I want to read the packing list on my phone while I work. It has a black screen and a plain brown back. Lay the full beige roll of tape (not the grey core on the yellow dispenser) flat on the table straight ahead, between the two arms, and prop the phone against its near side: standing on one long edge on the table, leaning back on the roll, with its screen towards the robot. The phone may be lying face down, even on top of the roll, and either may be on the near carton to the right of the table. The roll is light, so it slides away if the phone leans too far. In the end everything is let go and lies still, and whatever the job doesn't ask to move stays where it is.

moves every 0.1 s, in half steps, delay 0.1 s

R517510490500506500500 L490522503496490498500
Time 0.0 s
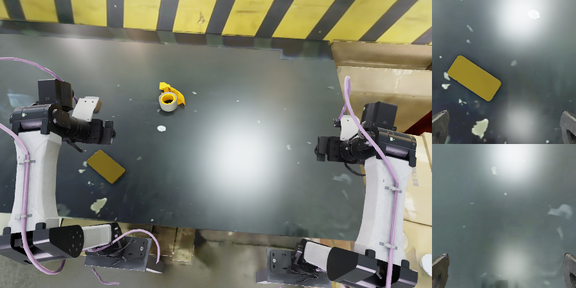C559 R587656340502590544600501495090 L411654350504590544600499494090

R536520478500512500500 L479542507491480495500
R561534458498522500500 L465572512483464490500
R574536449500526502500 L454586518478450488500
R589544439502534502500 L448594520476440487500
R599552436502538502500 L448594520476436487500
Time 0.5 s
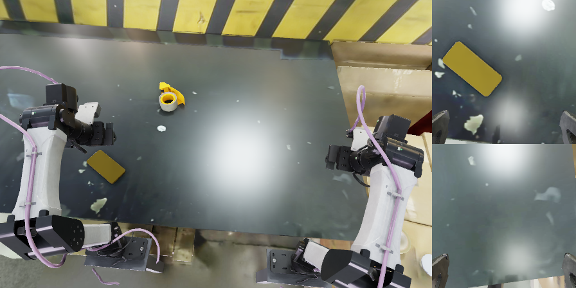C559 R598663332508591540598501479090 L406665352502594535599495509090

R609558432502542502500 L448588518476434489500
R613558434502546502500 L450586516476432489500
R617558435504548500500 L449588514474430489500
R617560435504550500500 L449592512472430487500
R621564437502550500495 L451594510472432487500
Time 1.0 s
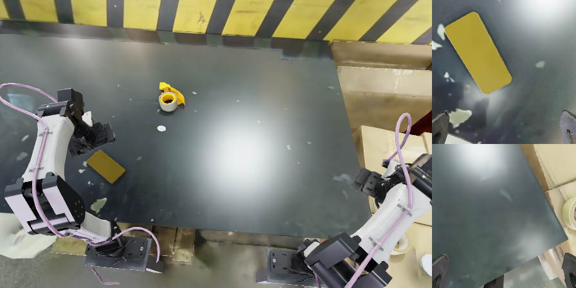C559 R622676315520592532582502443090 L397684356499598518588492547090

R625568437500552500495 L452594506473434489500
R629566436500554498491 L460586505479442490500
R631566432500558498493 L466578502481450492500
R629564430498558498490 L474566501487466495500
R625562431498556496493 L481562496492480497500
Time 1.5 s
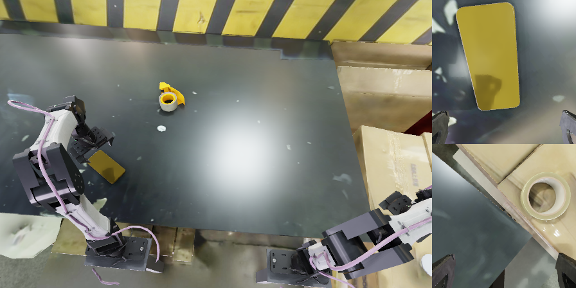C559 R647692300527594521556502417078 L389702360502600504566495575090

R615560438498552496490 L489550493494488499500
R612554444499548492493 L493542491494492501500
R599552456499542490490 L495528493494494501500
R588556461499538490493 L497520488494496499500
R571556471499532492490 L496514486492496499500
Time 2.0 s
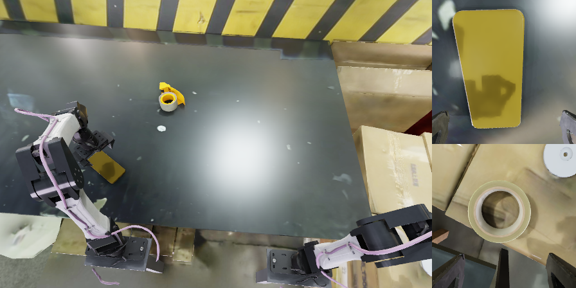C559 R666710287529595508526501403061 L387709361502600505562495579090

R561554474499528492493 L498512482492496499500
R552546480499520492492 L500512482490496499500
R544540483499512492495 L500512480490496497500
R535534486499508492500 L500512480490496497500
R527530489499506494500 L500512480490496497500
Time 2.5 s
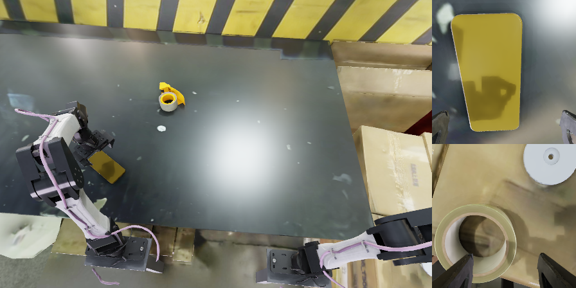C559 R674720283532595505515500401051 L387709362502600505561495579090

R515520492 L500510480490496497500
R505514493 L500510480490496497500
R499512492 L500510480490496497500
R497512492 L502510480490496497500
R495512493 L502510480490496497500
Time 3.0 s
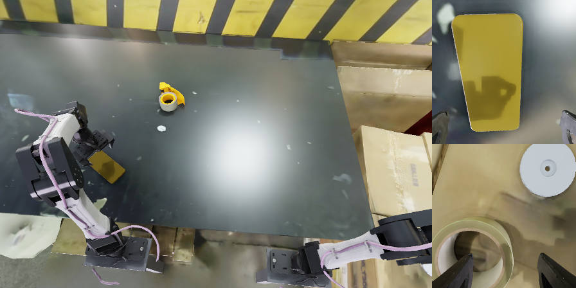C559 R677721283535593505515499401050 L387709361502600505561495579090

R495512493 L502510482490498499500
R493512493 L502508482492498499500
R493512495 L502508482492498499500
R494510497 L502508482492498499500
R494510497 L502506484492498499500
R494510497 L502506484492498499500
R494510497 L502506484492498499500
R496510497 L500506484492498499500
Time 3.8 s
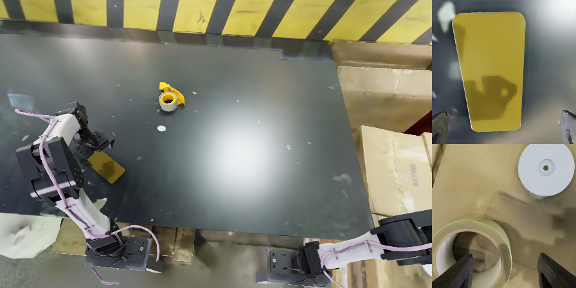C559 R677722282535594504514499401050 L387710361502600505561495579090

R496506497 L500506484492498499500
R498504498 L502506486494498499500
L503504488494498499500
L501504488494498499500
L501502490
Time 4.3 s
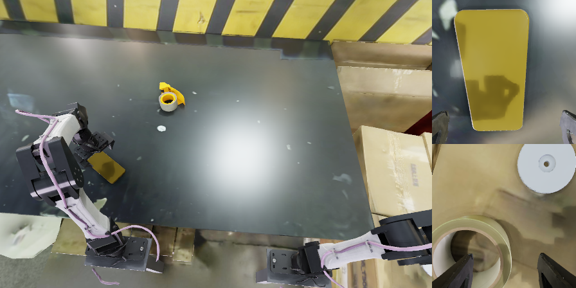C559 R676723282534594504513499401050 L387711360502600503560497580090

L501502490
L501502490
L501502492
L501502492
L501502492
L501502492
L501500492
L501500492
L500500496
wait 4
R492520499
R483540496
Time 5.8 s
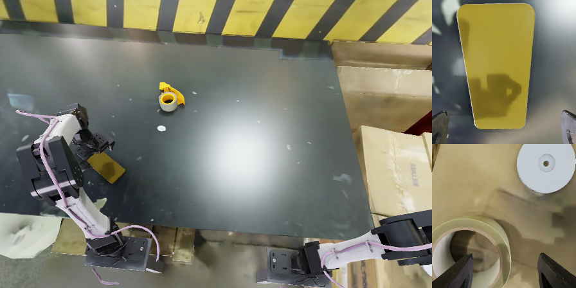C559 R676723282534594504513499401050 L387711359502600501560498580090

R486538498
R494538499
R510530501501498494500
R512528503501498492500
R510528503501498494500
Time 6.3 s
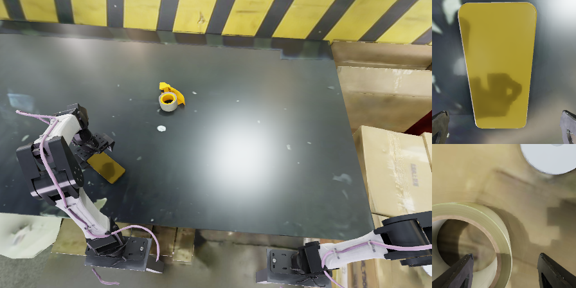C559 R672732281531595503513499401050 L387711359502600501560498580090

R510522503501498494500
R512516503501498494500
R512512503501498494500
R510508503
R508508503
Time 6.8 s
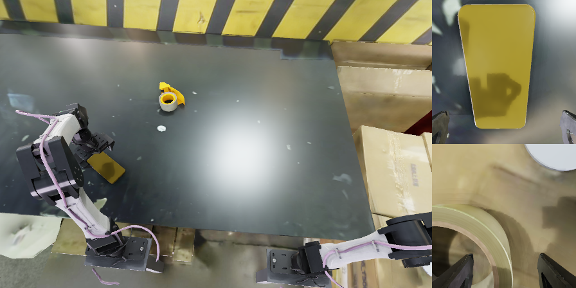C559 R673737281532595503513499401050 L387711359502600501560498580090

R506510503
R504514503
R504512503
R504506503
R506500503
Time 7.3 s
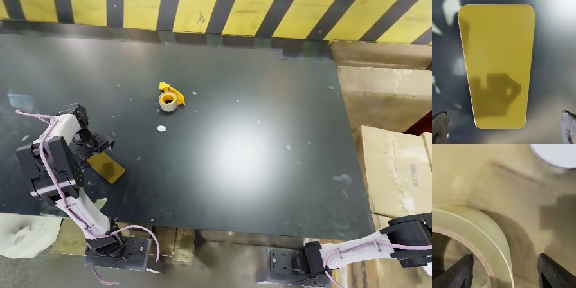C559 R673739281532595503513499401050 L387711359502600501560498580090

R506498503
R504498503
R504498503
R502498504
R502498504
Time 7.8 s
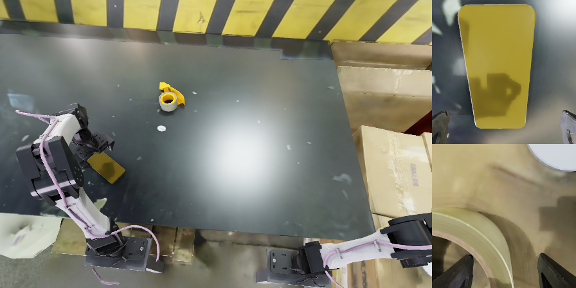C559 R673739281533594503513499401050 L387711359502600501560498580090

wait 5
R500498502502498498460
R500500502502498500460
R500498502500500500468
R500498500500500500483
R500498500500500500483
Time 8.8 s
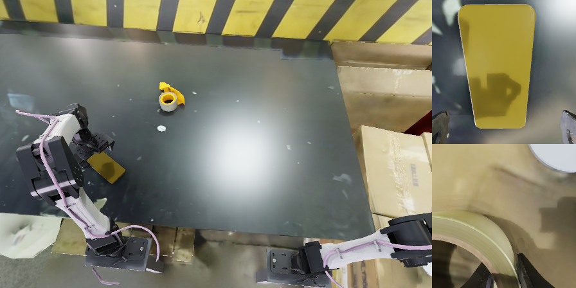C559 R673739281533594504513500401017 L387711359502600501560498580090

R500498500500500500484
R500476500
R500454500500498500490
R502420502500490500490
R504388502500484498490
R518346502501476492490
R521324504503470490490
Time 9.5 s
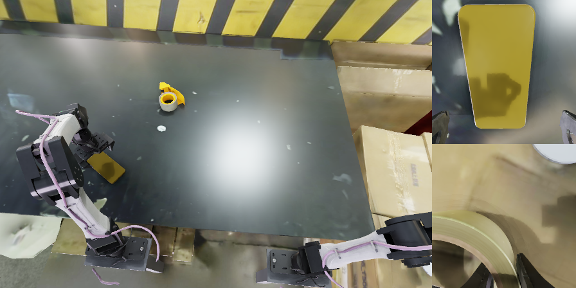C559 R671733281530595504517499401017 L387711359502600501560498580090

R494318517503462494490
R463322529504458500490
R408370555502452504490
R370410576503450506490
R340454594503448506490
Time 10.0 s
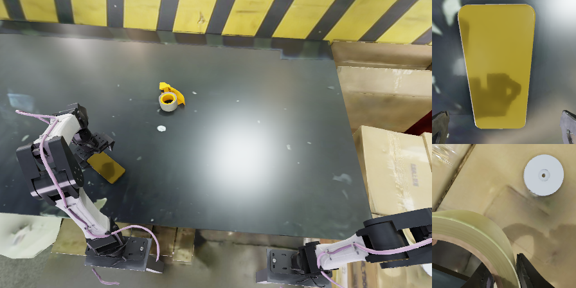C559 R667701285534594511540496408017 L387711359502600501560498580090

R333482601505446507490
R342490594504450503490
R352488590506452499490
R356486592506452497490
R356486590506452499490
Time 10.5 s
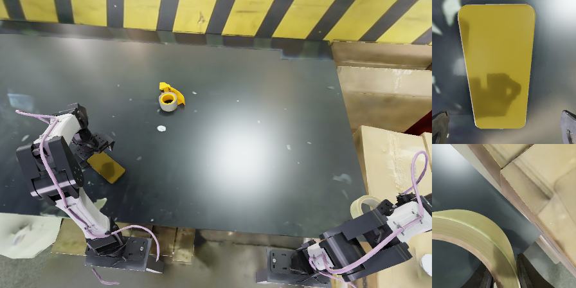C559 R634701305524595521571498429017 L387711359502600501560498580090

R357488586506456499490
R359492580504460500490
R358494578502462500490
R362494577502464500490
R364494577502466500490
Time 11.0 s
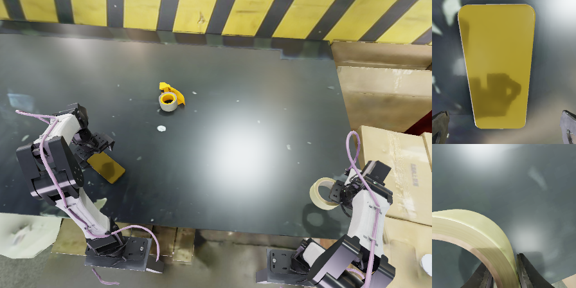C559 R605702323515595529591499458017 L387711359502600501560498580090

R366494575504468500490
R369496580504468500490
R372488590508468499490
R374478604512468501490
R371470612518468500490
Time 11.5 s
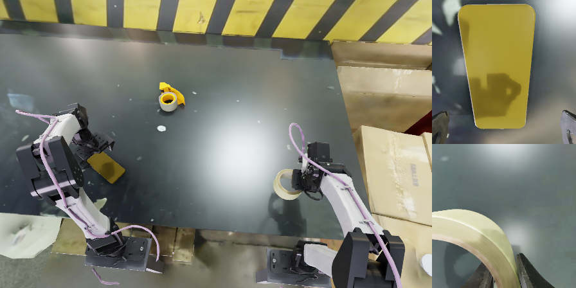C559 R572706337503596526600499493017 L387711359502600501560498580090

R367472613518468502490
R362474609516466502490
R362476607515466504490
R362474605513466505490
R367474599513466505490
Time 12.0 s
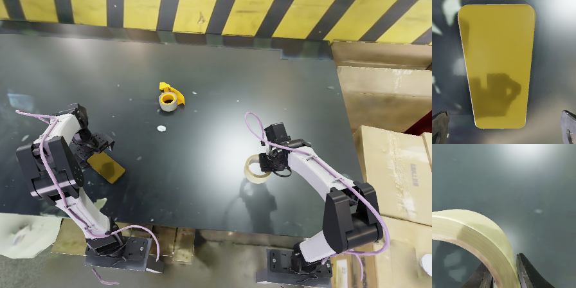C559 R547707354496596528598499517017 L387711359502600501560498580090

R370474590511466505490
R378478577509468505490
R385480568506470503490
R396494557504472503490
R405506550502474504490
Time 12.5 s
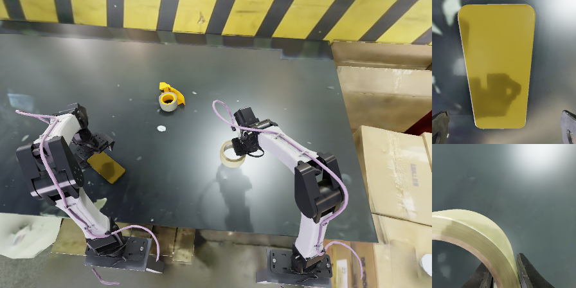C559 R521707373489595531592498538017 L387711359502600501560498580090

R426526535500476504490
R439538526500478502490
R456540517502484504490
R462536519507488505490
R468524518509492509490
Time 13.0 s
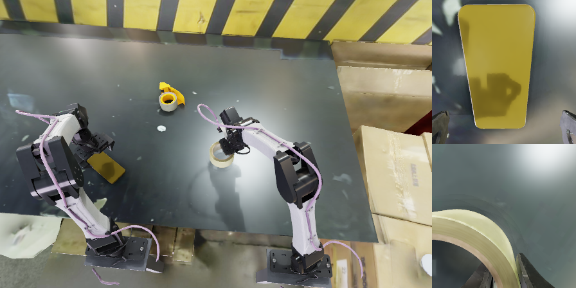C559 R513718376489596526588498547017 L387711359502600501560498580090

R474524515509494509490
R479524507505494507490
R481522506505494505490
R481508506505496505490
R482506504502496504490
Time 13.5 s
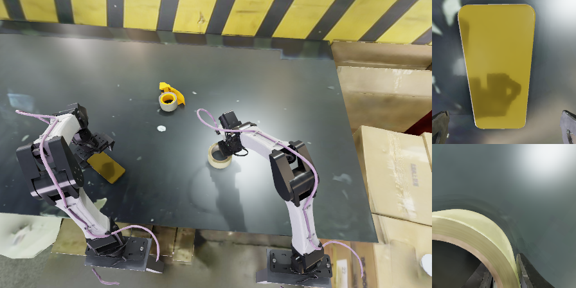C559 R512723378486595529587498548017 L387711359502600501560498580090

R484506500
R484506500
R484506500
R486506500
R484506500
R486506500
R486506500
R486506500
R486506500
R486506500
R486506500
R486506500
R488506499
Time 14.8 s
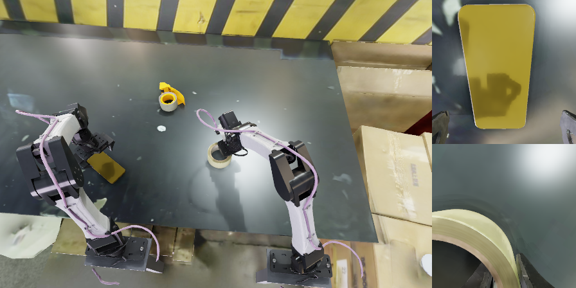C559 R511723379486594530587498549017 L387711359502600501560498580090

R488506499
R490506499
R490506499
R490506499
R492506499 L498518496
R492506499 L495538493
R492506499 L495556491
R492506499 L497564488
R492506499 L497550494
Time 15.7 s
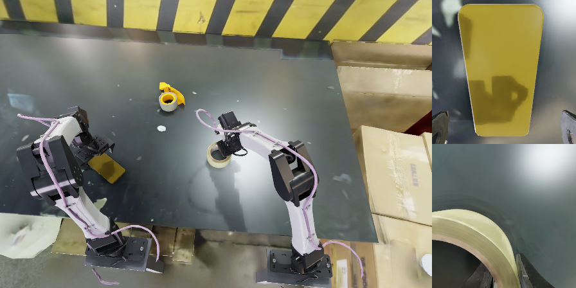C559 R511722379485594530587498550017 L386715358502600501559498581090

R492508499 L498540500
R494506499 L498534502
R494506499 L500536498
R494506497 L502530496
R494506497 L501526494
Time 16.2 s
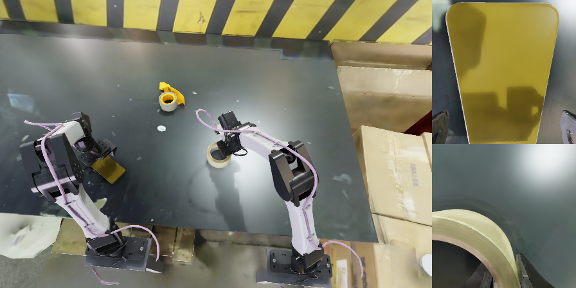C559 R511722379485594530587498550017 L386722358502600501559498581090

R494506499 L502524496
R494508499 L503528494
R494508497 L503526492
R494506497 L503526490
R494506499 L503524492
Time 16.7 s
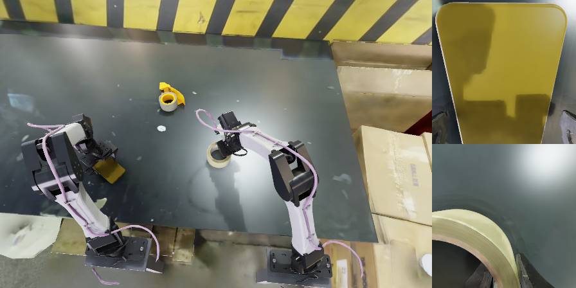C559 R511722379485594530587498550017 L385724359502600502559497581090

R494508497 L503522492
R494506497 L503518492
R494508497 L503514492
R494508497 L505512489
R494508497 L505512489
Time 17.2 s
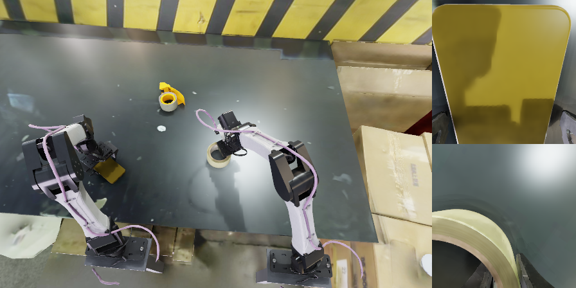C559 R510722379485594530587498550017 L385726359502600502559497581090

R496508497 L505512489
R496506497 L505512489
R496508497 L505512489
R496508497 L505512489
R496508497 L505510489
R496508497 L503508494
R496506497 L503506494
R496506497 L503506494
R496506497 L503508494
R496506497 L503508494
R496506497 L503506494
R496506497 L503506494
R496506497 L503506494
R496508497 L503508494
R496506497 L503506494
R498502498498500502529 L503506494498500498460
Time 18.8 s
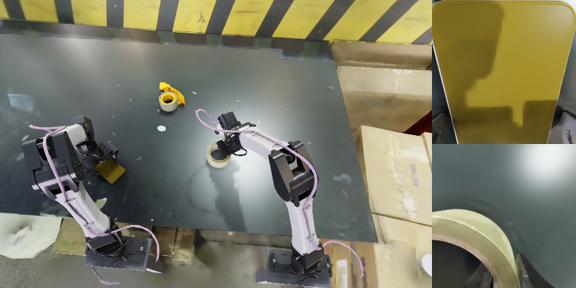C559 R510722379485594530587498550017 L385726358502600502559497581090

R500496500498500502529 L503508494498500498460
R502496500498500500523 L503506496500500498460
R512482501 L505506495500500498460
R515448504 L505482495500502498460
R515424504 L505458495500504496490
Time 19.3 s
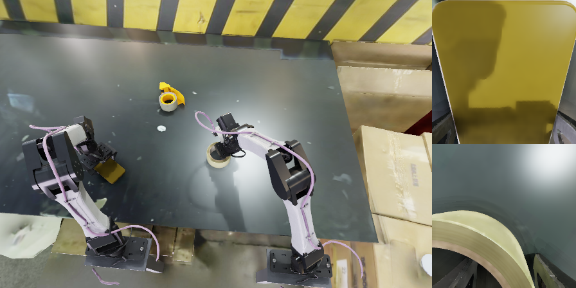C559 R508726378483594528586500551044 L385726358501600501559498581076

R515396506515488492500 L509420495503522494490
R515372506527474489500 L512380497507538489490
R516360496540458483500 L537356504514554486490
R517354490548448480500 L563348504520566483490
R518368480554444477500 L600380494518572480490
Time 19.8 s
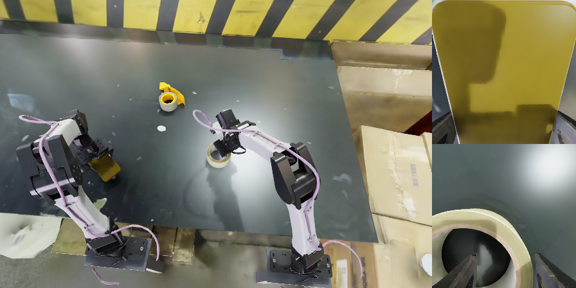C559 R507715377481592533578494563044 L386714358505600502571495570076

R518384480555442475500 L627412487515578478490
R517400474557442475500 L639440487515578476490
R513402474558442477500 L637452487515578476490
R511402474560442479500 L631458486517574476490
R507400477562442478500 L628458489517574476490
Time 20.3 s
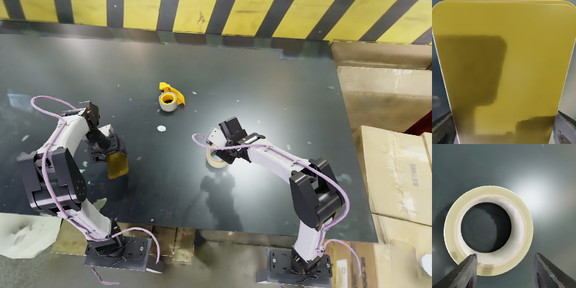C559 R506704368474585547546468583044 L407703357518598504594482529076

R507402475564442480496 L628456489519574476490
R505404473564442480500 L630454490521574475490
R505406471562442480500 L630454488521574473490
R502406469562442482500 L630452488521574473490
R500406466562440482500 L630450488521572473490
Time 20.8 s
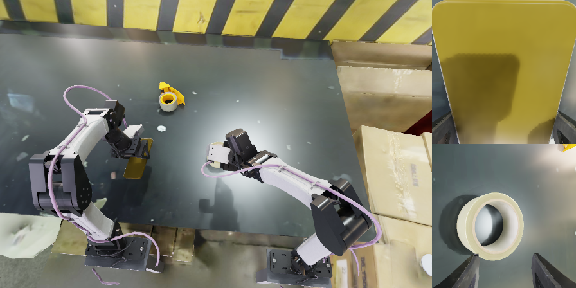C559 R505695358461571559505438578041 L432700354530595498593470478076

R499408460560440483500 L630446492521572471490
R497410456560440483500 L634444496520572469490
R496412452558440483500 L636448496518574470490
R496414448558440483500 L634456492515570472490
R493416444556440483500 L632458488513566472490
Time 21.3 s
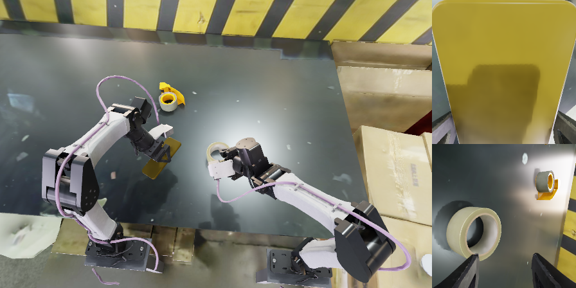C559 R503686349445559559474421555041 L453696353537592492572466440076

R482430454552444484500 L617456488511558473490
R474446465549450486500 L607456489511550474490
R476468487535468490500 L593458489509542477490
R484482502523482493500 L583460488506536479490
R495486509516494496500 L571462487504528479490
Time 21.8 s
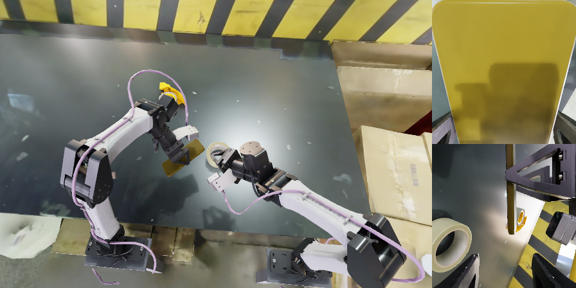C559 R497680342431550552454414523041 L472694352541590484545465418076

R503478510512500499500 L559464489502522482490
R509466507512502503500 L543466487500516484490
R511464507511502505500 L533466490500510484490
R511466507510504503500 L527468491500506486490
R513468507508504503500 L525468491500506486490
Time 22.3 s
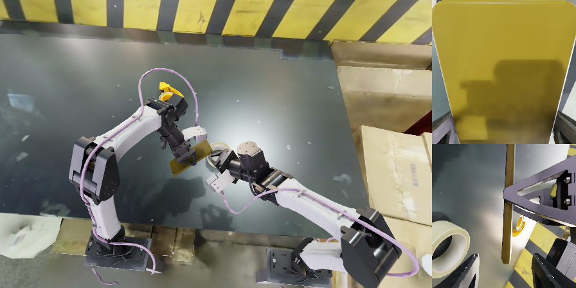C559 R495681342430551551452414519041 L478693352541589481536465413076

R515470506508504503500 L523468491500504486490
R513470507508504503500 L523468491498504486490
R513470507508504503500 L525468491498504486490
R515470506508506501500 L525468491498504486490
R515472506508506501500 L525468491500504486490
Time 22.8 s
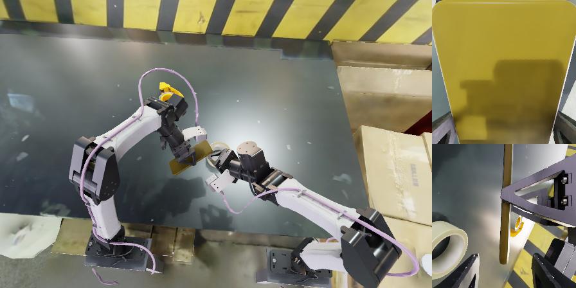C559 R495681342430550551452414519041 L477693352541589481536465413076

R515472506508506501500 L525468491500504486490
R515472506506506501500 L525468491500504486490
R515472506506506501500 L525468491500504486490
R515472506508506501500 L525468491500504486490
R515472506508506501500 L525468491500504486490
R515472506508506501500 L521470493500504486490
R515472506508506501500 L516474496501502490490
R517472506508506501500 L508482497501502494490
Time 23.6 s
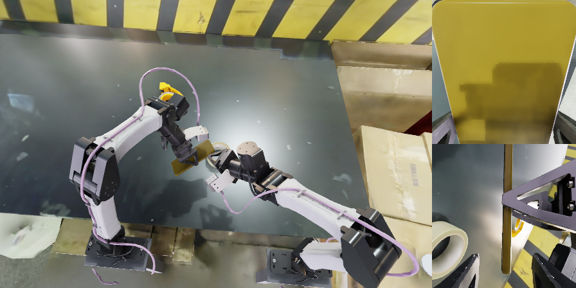C559 R495681342430550551452414519041 L480691351544587480533463413076

R515472506506506501500 L504486498
R515476504506504501500 L502488498
R513482505 L502488498
R513484505 L502488498
R513484505 L502488498
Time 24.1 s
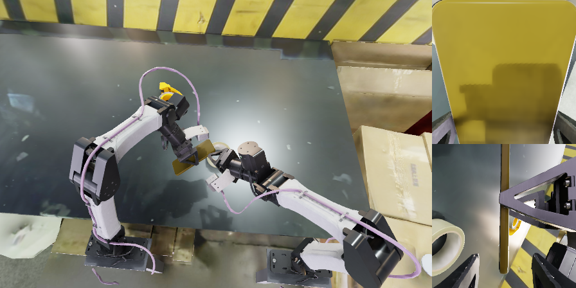C559 R495679342430549552453414517041 L480691351545587480533463413076

R513484505 L502488500
R513484505 L502488500
R511486505 L502488500
R508494503 L502490500
R504500503 L502490500
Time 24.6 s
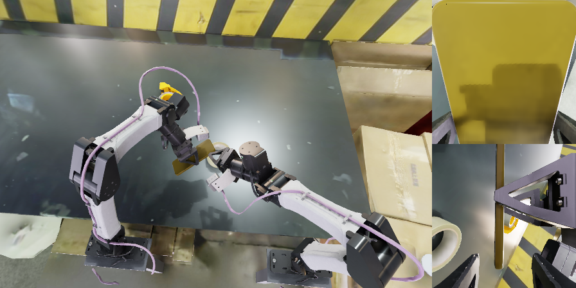C559 R496677342430547553453413516041 L480690351545587480532463413076

R504502503 L502492500
R504500503 L500492500
R504500503 L500494498
R504500503 L500494498
R504500503 L500494498
R502500504 L500494498
R502498504 L500494498
L500494500
L500494498
L500496500
R502498504
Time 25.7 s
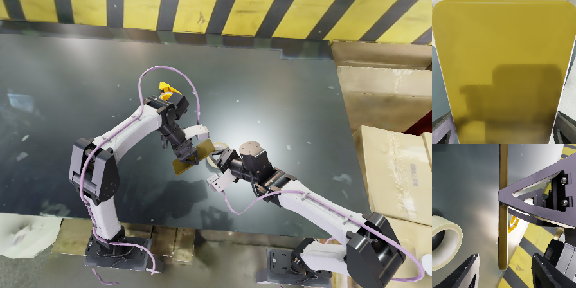C559 R496678342430548553453413516041 L481690351546587480532463413076

hold
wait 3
R487506510
R476516517
R465522524
R463522529
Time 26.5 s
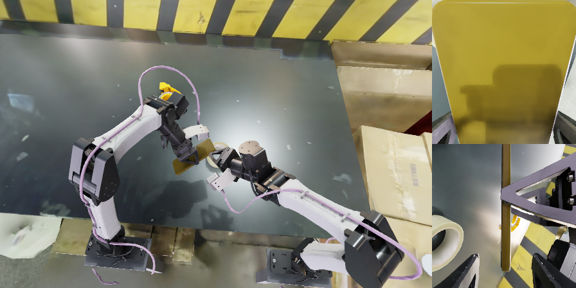C559 R495680344431549553452414518041 L481689351546587480532463413076

R468510522
R468500518
R467498514503500506500
R467502514
R469506512
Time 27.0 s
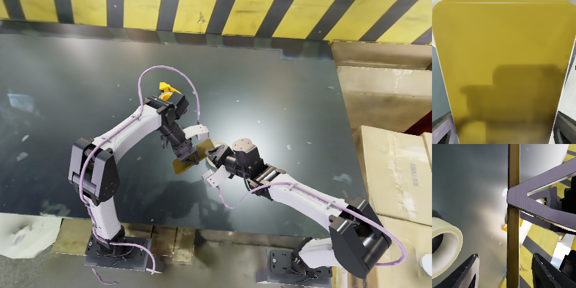C559 R492683348432550554451414517041 L481689351546587480532463413076

R471506512
R473506509
R473504509
R475504509
R477502507
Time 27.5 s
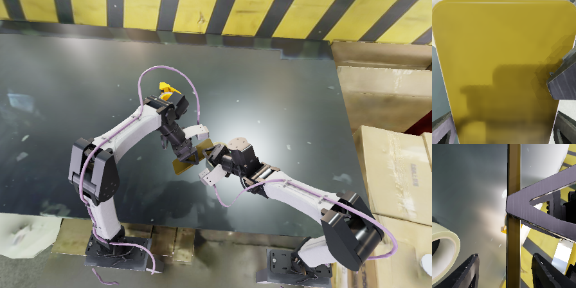C559 R490685350432550554452414518041 L481689351546587480532463413076

R480500502
R482500500500498504460
R482500500500498504460
R484500500500498504481
R488510497498498500491
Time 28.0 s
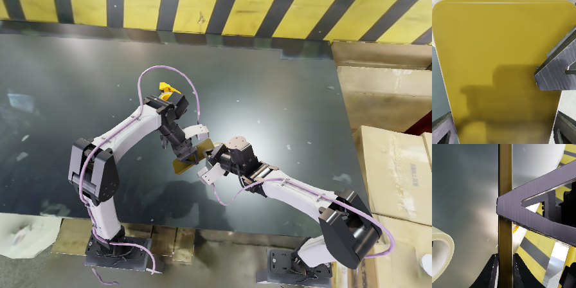C559 R489683350431548554453413516009 L480689351546587480532463413076

R488510497498498500491
R488510497498498500491
R488510497
R488510497
R488510497
R490508497
R492508497 L504500498
R496508497 L506500497
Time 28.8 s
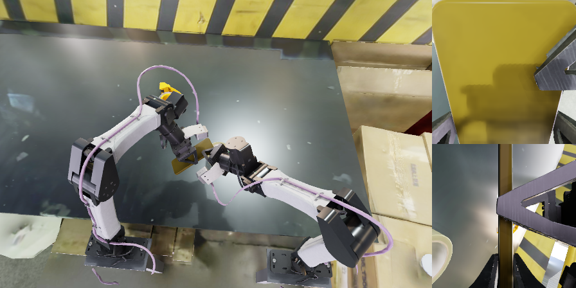C559 R488684351431547554453413516009 L480689351545587481532464413076

R496508497 L506500497
R496506497 L506500497
R496506497 L506500497
R496508497 L506500497
R496508497 L506500497
R496506497 L506500497
R496508497 L506500497
R496508497 L506500497
R496508497 L506500497
R496506497 L506500497500500498514
R496508497 L506500497498500498514
R496506497 L503500496498500500513
R500496500 L494502503
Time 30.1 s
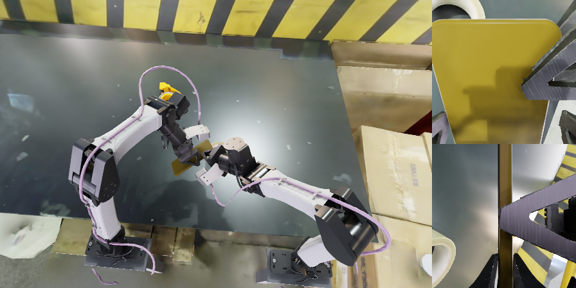C559 R487685350431549554452414517009 L481689350546587480532463413089

R502494500 L492500503
R502494500 L492500503
R502494502 L492500503
R502494502 L492500503
R502494502 L481480508500498500500
R502494502 L467462512
R502494502 L440452517507478505500
R502492502 L414458520514458512500
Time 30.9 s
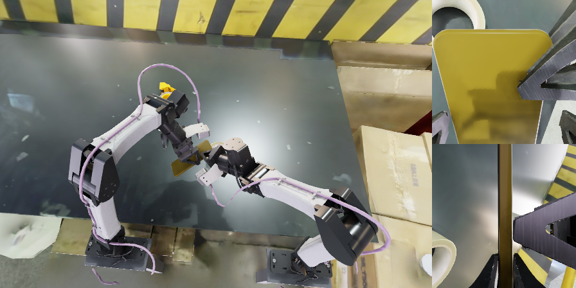C559 R487687349432551553451415518009 L481684351548586482532464412089

R513488505484512504491 L386486522515440522500
R523490505466520506491 L379512529516430528500
R531494508452528506491 L384538540516426532500
R533494506446532506491 L385548548516422534500
R537502506440534507491 L385548552520420534500
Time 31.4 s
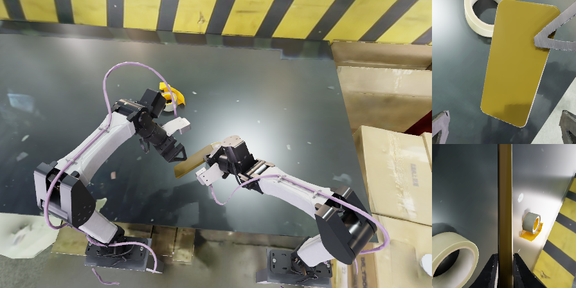C559 R490689349437560549452420536009 L467679350546589503559472424089

R536512498434532506491 L380542555522418534500
R533518492430532504491 L380538555524422531500
R533518486430532504491 L380534555524424531500
R530514484430532506491 L389532550519434528500
R532514480428530507491 L399528544517442526500
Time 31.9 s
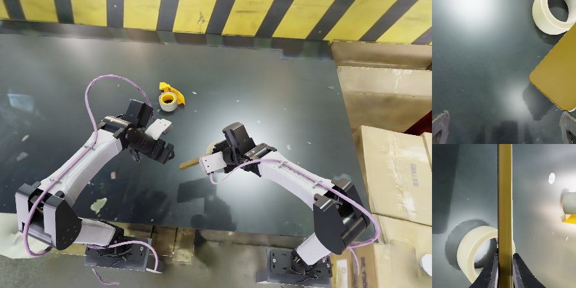C559 R496692352447578535466443575009 L451685354528592528588488454089

R532512480428530507491 L420522538513458523500
R530512478426530507491 L437518532510470519500
R529512472426530507491 L449514526506478517500
R529512470426530507491 L452516522506480517500
R528512468424530507491 L452516520504482516500
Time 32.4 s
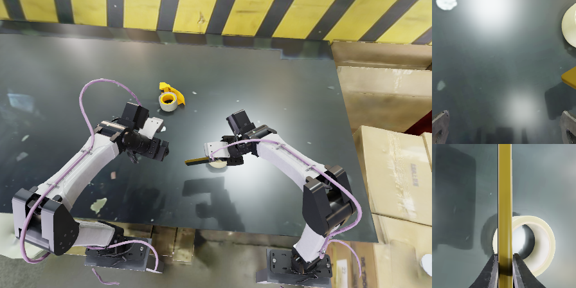C559 R502696353452587513485477596009 L447686356522591534593491464089

R526512469424530507491 L454516520504484516500
R524514469422530507491 L456516517504484516500
R524516467422530507491 L456516517504486516500
R518518470432526508491 L456516517504486516500
R515522472443520509491 L456516515502486516500
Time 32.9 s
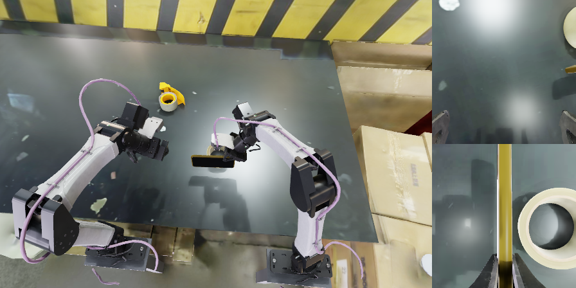C559 R507701355453588491504512599009 L446686356522591535593491464089

R507516475459512511491 L456516515502486516500
R502510480471506512491 L456516515502486516500
R498496480481502512491 L456516515502486516500
R496486480485502512491 L456516515502486516500
R496482480487502512491 L461516515502488516500
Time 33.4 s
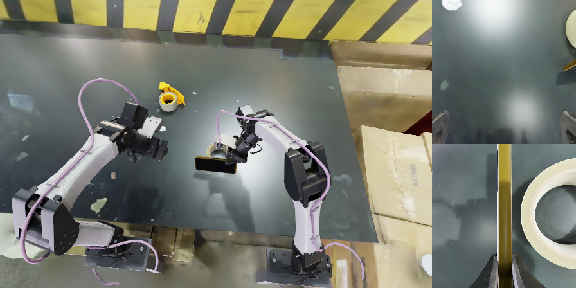C559 R509708355453586481511527596009 L445686357520591535594492466089

R496482480487502512491 L473514509501492512500
R496482480487500512491 L485512508501494508500
R496482480489500511491 L489510505501496506500
R496482482489500511491 L489508505501496506500
R496482482489500511491 L491508505501496506500
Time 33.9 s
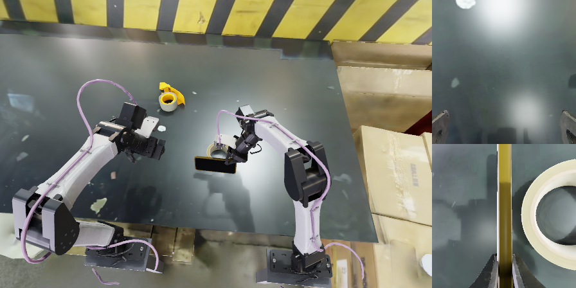C559 R509708355452586481511527596009 L442687358516592537595496469089

R498482482489500511491 L491508505499496506500
R498482482489500511491 L491508505
R496482482489500511491 L492508503
R498482482489500511491 L492508503
R498482482489500511491 L492508503
R498482482489500511491 L492508503
R498482480489500511491 L492508503
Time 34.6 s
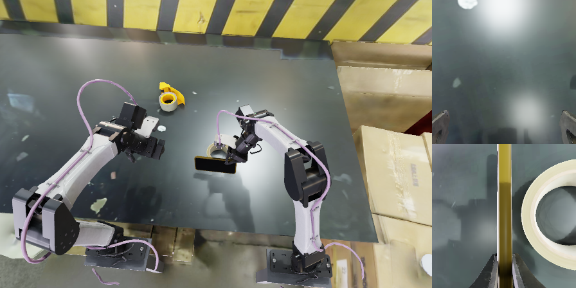C559 R509708355452586481511527596009 L442687358515592537595497469089

R498482482489500511491 L494508503
R498484482489500509491 L496506502
R498486482489500507491 L498502502
R498486482489500507491
R498486482491500507491
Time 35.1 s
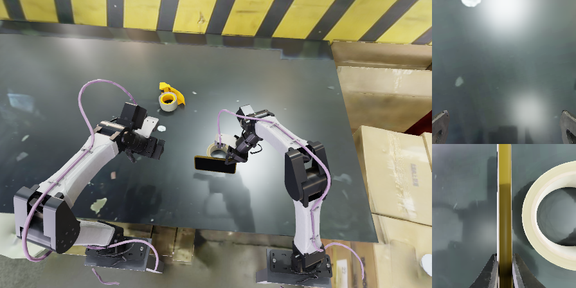C559 R509707355451585481511528595009 L441688358513592537596499470089

R498486482491500507491
R498486482491500507491
R498486482491500507491
R498486482491500507491
R498486482491500507491
R498488484493500507491
R501490488495500505491
R501492492
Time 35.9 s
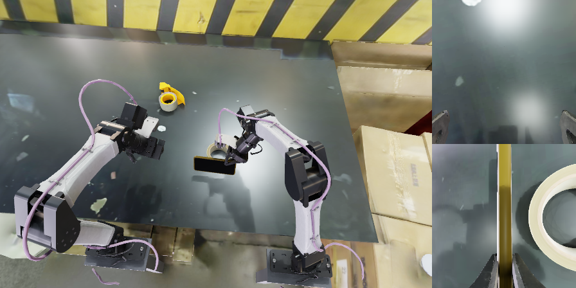C559 R508707353449583478511531594009 L441688358512592536596499471089

R501494494
R501494494
R502494496
R502494496
R502494496
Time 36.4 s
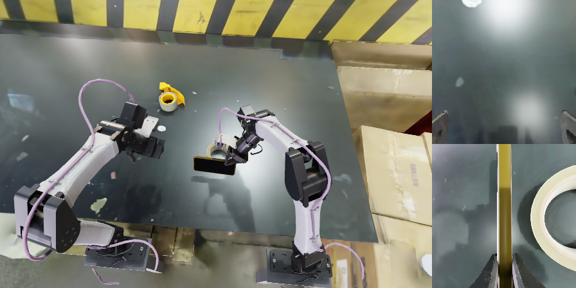C559 R508706353448583477511533594009 L441688359512592537596499471089

R502494496
R502494496
R502494498
R502496498
R502496498
R502496498
R502496498
R503502506
R504508516
R505514522
R503520526
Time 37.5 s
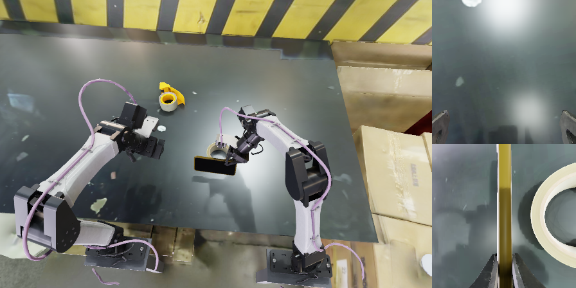C559 R509706353448582477511533594009 L441688359512592537596499471089

R500522520
R499528512
R499528510
R497524510
R497528510
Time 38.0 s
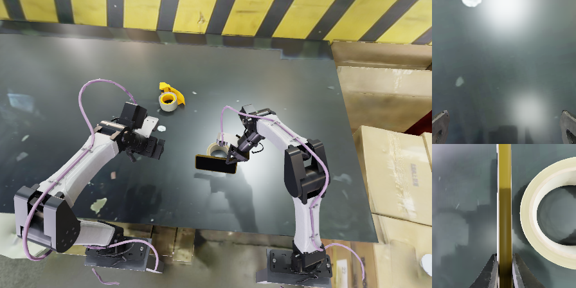C559 R510708355448582477511533594009 L441688359512592537596499471089

R497530510
R497530510
R499534506
R498532504
R500530502
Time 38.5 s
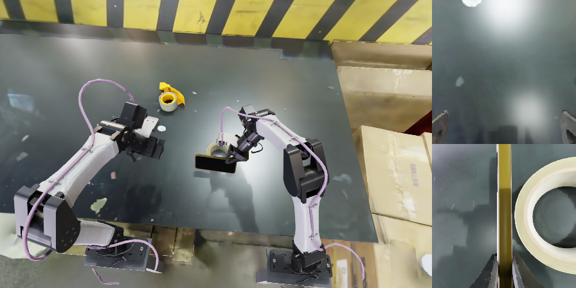C559 R509709357448582478511532594009 L441688359512592537596499471089

R500528500
R500526500
R502526500
R502526500
R502526498
R502526498
R500526498
R500524500
R500524500
R500524500
R500524500
R500528500
R500530500
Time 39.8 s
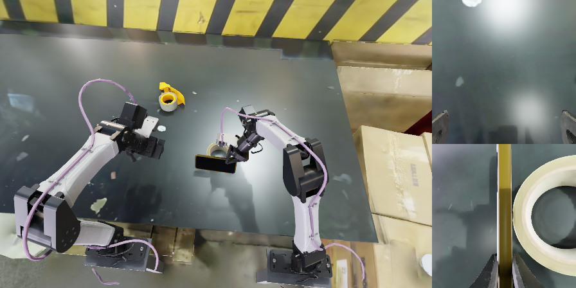C559 R509711357448582478511532594009 L441688359512592537596499471089

R500524500
R500518500
R500514500
R500512500
R500512500
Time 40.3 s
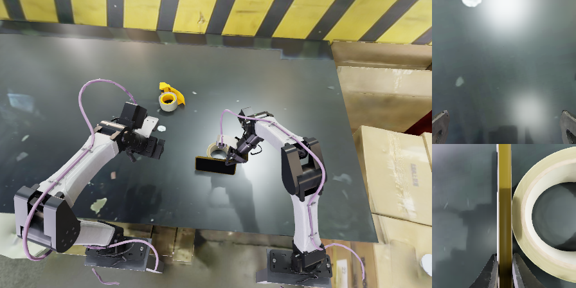C559 R509713357448582477511533594009 L441688359512592537596499471089

R500512500
R500512500
R500512500
R502512502
R504512502
R504512502
R504512500
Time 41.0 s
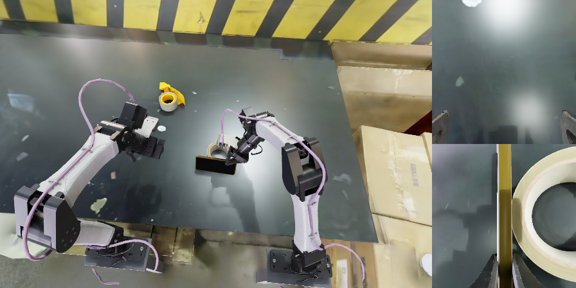C559 R509713357446581477511534594009 L441688359512592537596499471089

R504512500
R504512500
R504512500
R504506500502498496514
R504502500500498496505
R504498500500498496516
R504490498499500494509
R511464505499500494507
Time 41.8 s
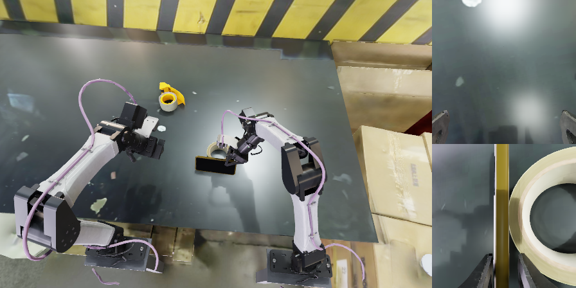C559 R509714357446581478510532594023 L441688359512592537596499471089

R520442512
R532404516509500493506
R543380509517500492506
R557368487527502489532
R557350473537502489530
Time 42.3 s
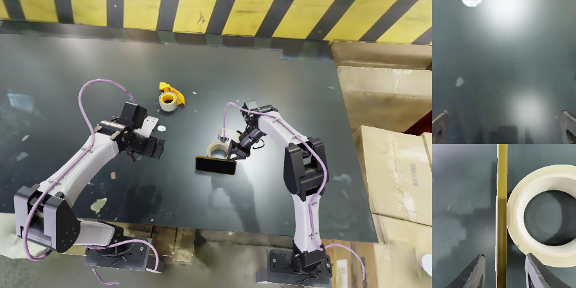C559 R512703360447583482510528596045 L441688359512592537596499471089

R550354466539500489540
R546380464533500490529
R535434474517500488517
R528474481505502487500
R523492487499502490500
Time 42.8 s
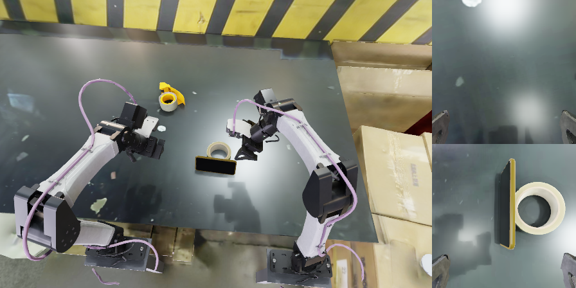C559 R517683356447585499509507599088 L441688359512592537596499471089

R519492490499504490500
R517492490499504492500
R517490492501504492500
R517488492501504492500
R515486494501504494500
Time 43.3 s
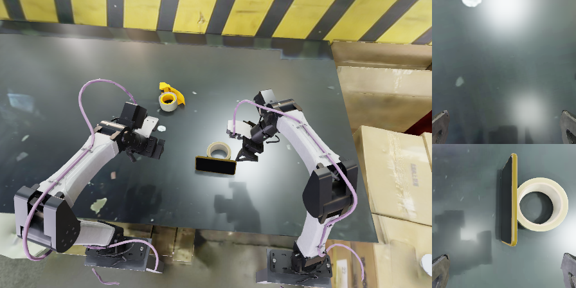C559 R518684356448586498509508599088 L441688359512592537596499471089

R515484494501502494500
R515484494501502494500
R515484494501502494500
R515484494501504494500
R515484494501504494500
R512484497502504496500
R512482497
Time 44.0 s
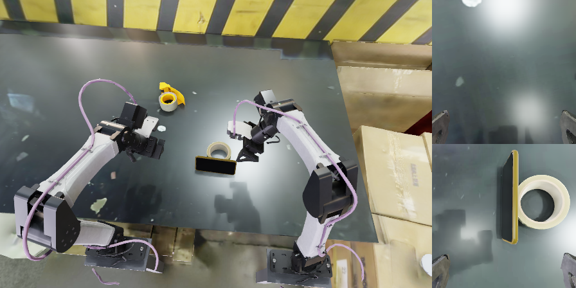C559 R518684355449586497509509599088 L441688359512592537596499471089

R510482497
R510482497
R510482497
R510482497
R510482497
R508482497
R506482499
R502484502
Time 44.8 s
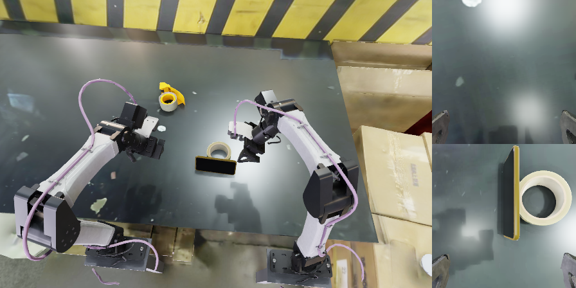C559 R519684355450587497510509599088 L441688359512592537596499471089

R500488502
R500488504
R500488504
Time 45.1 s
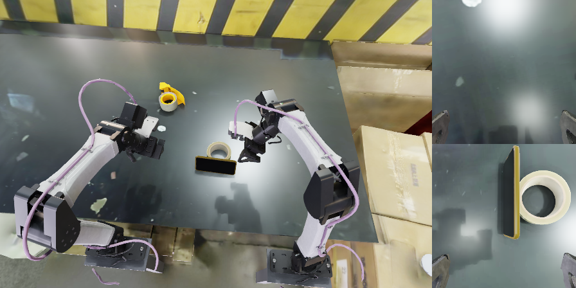C559 R520683354451587497510509599088 L441688359512592537596499471089

done
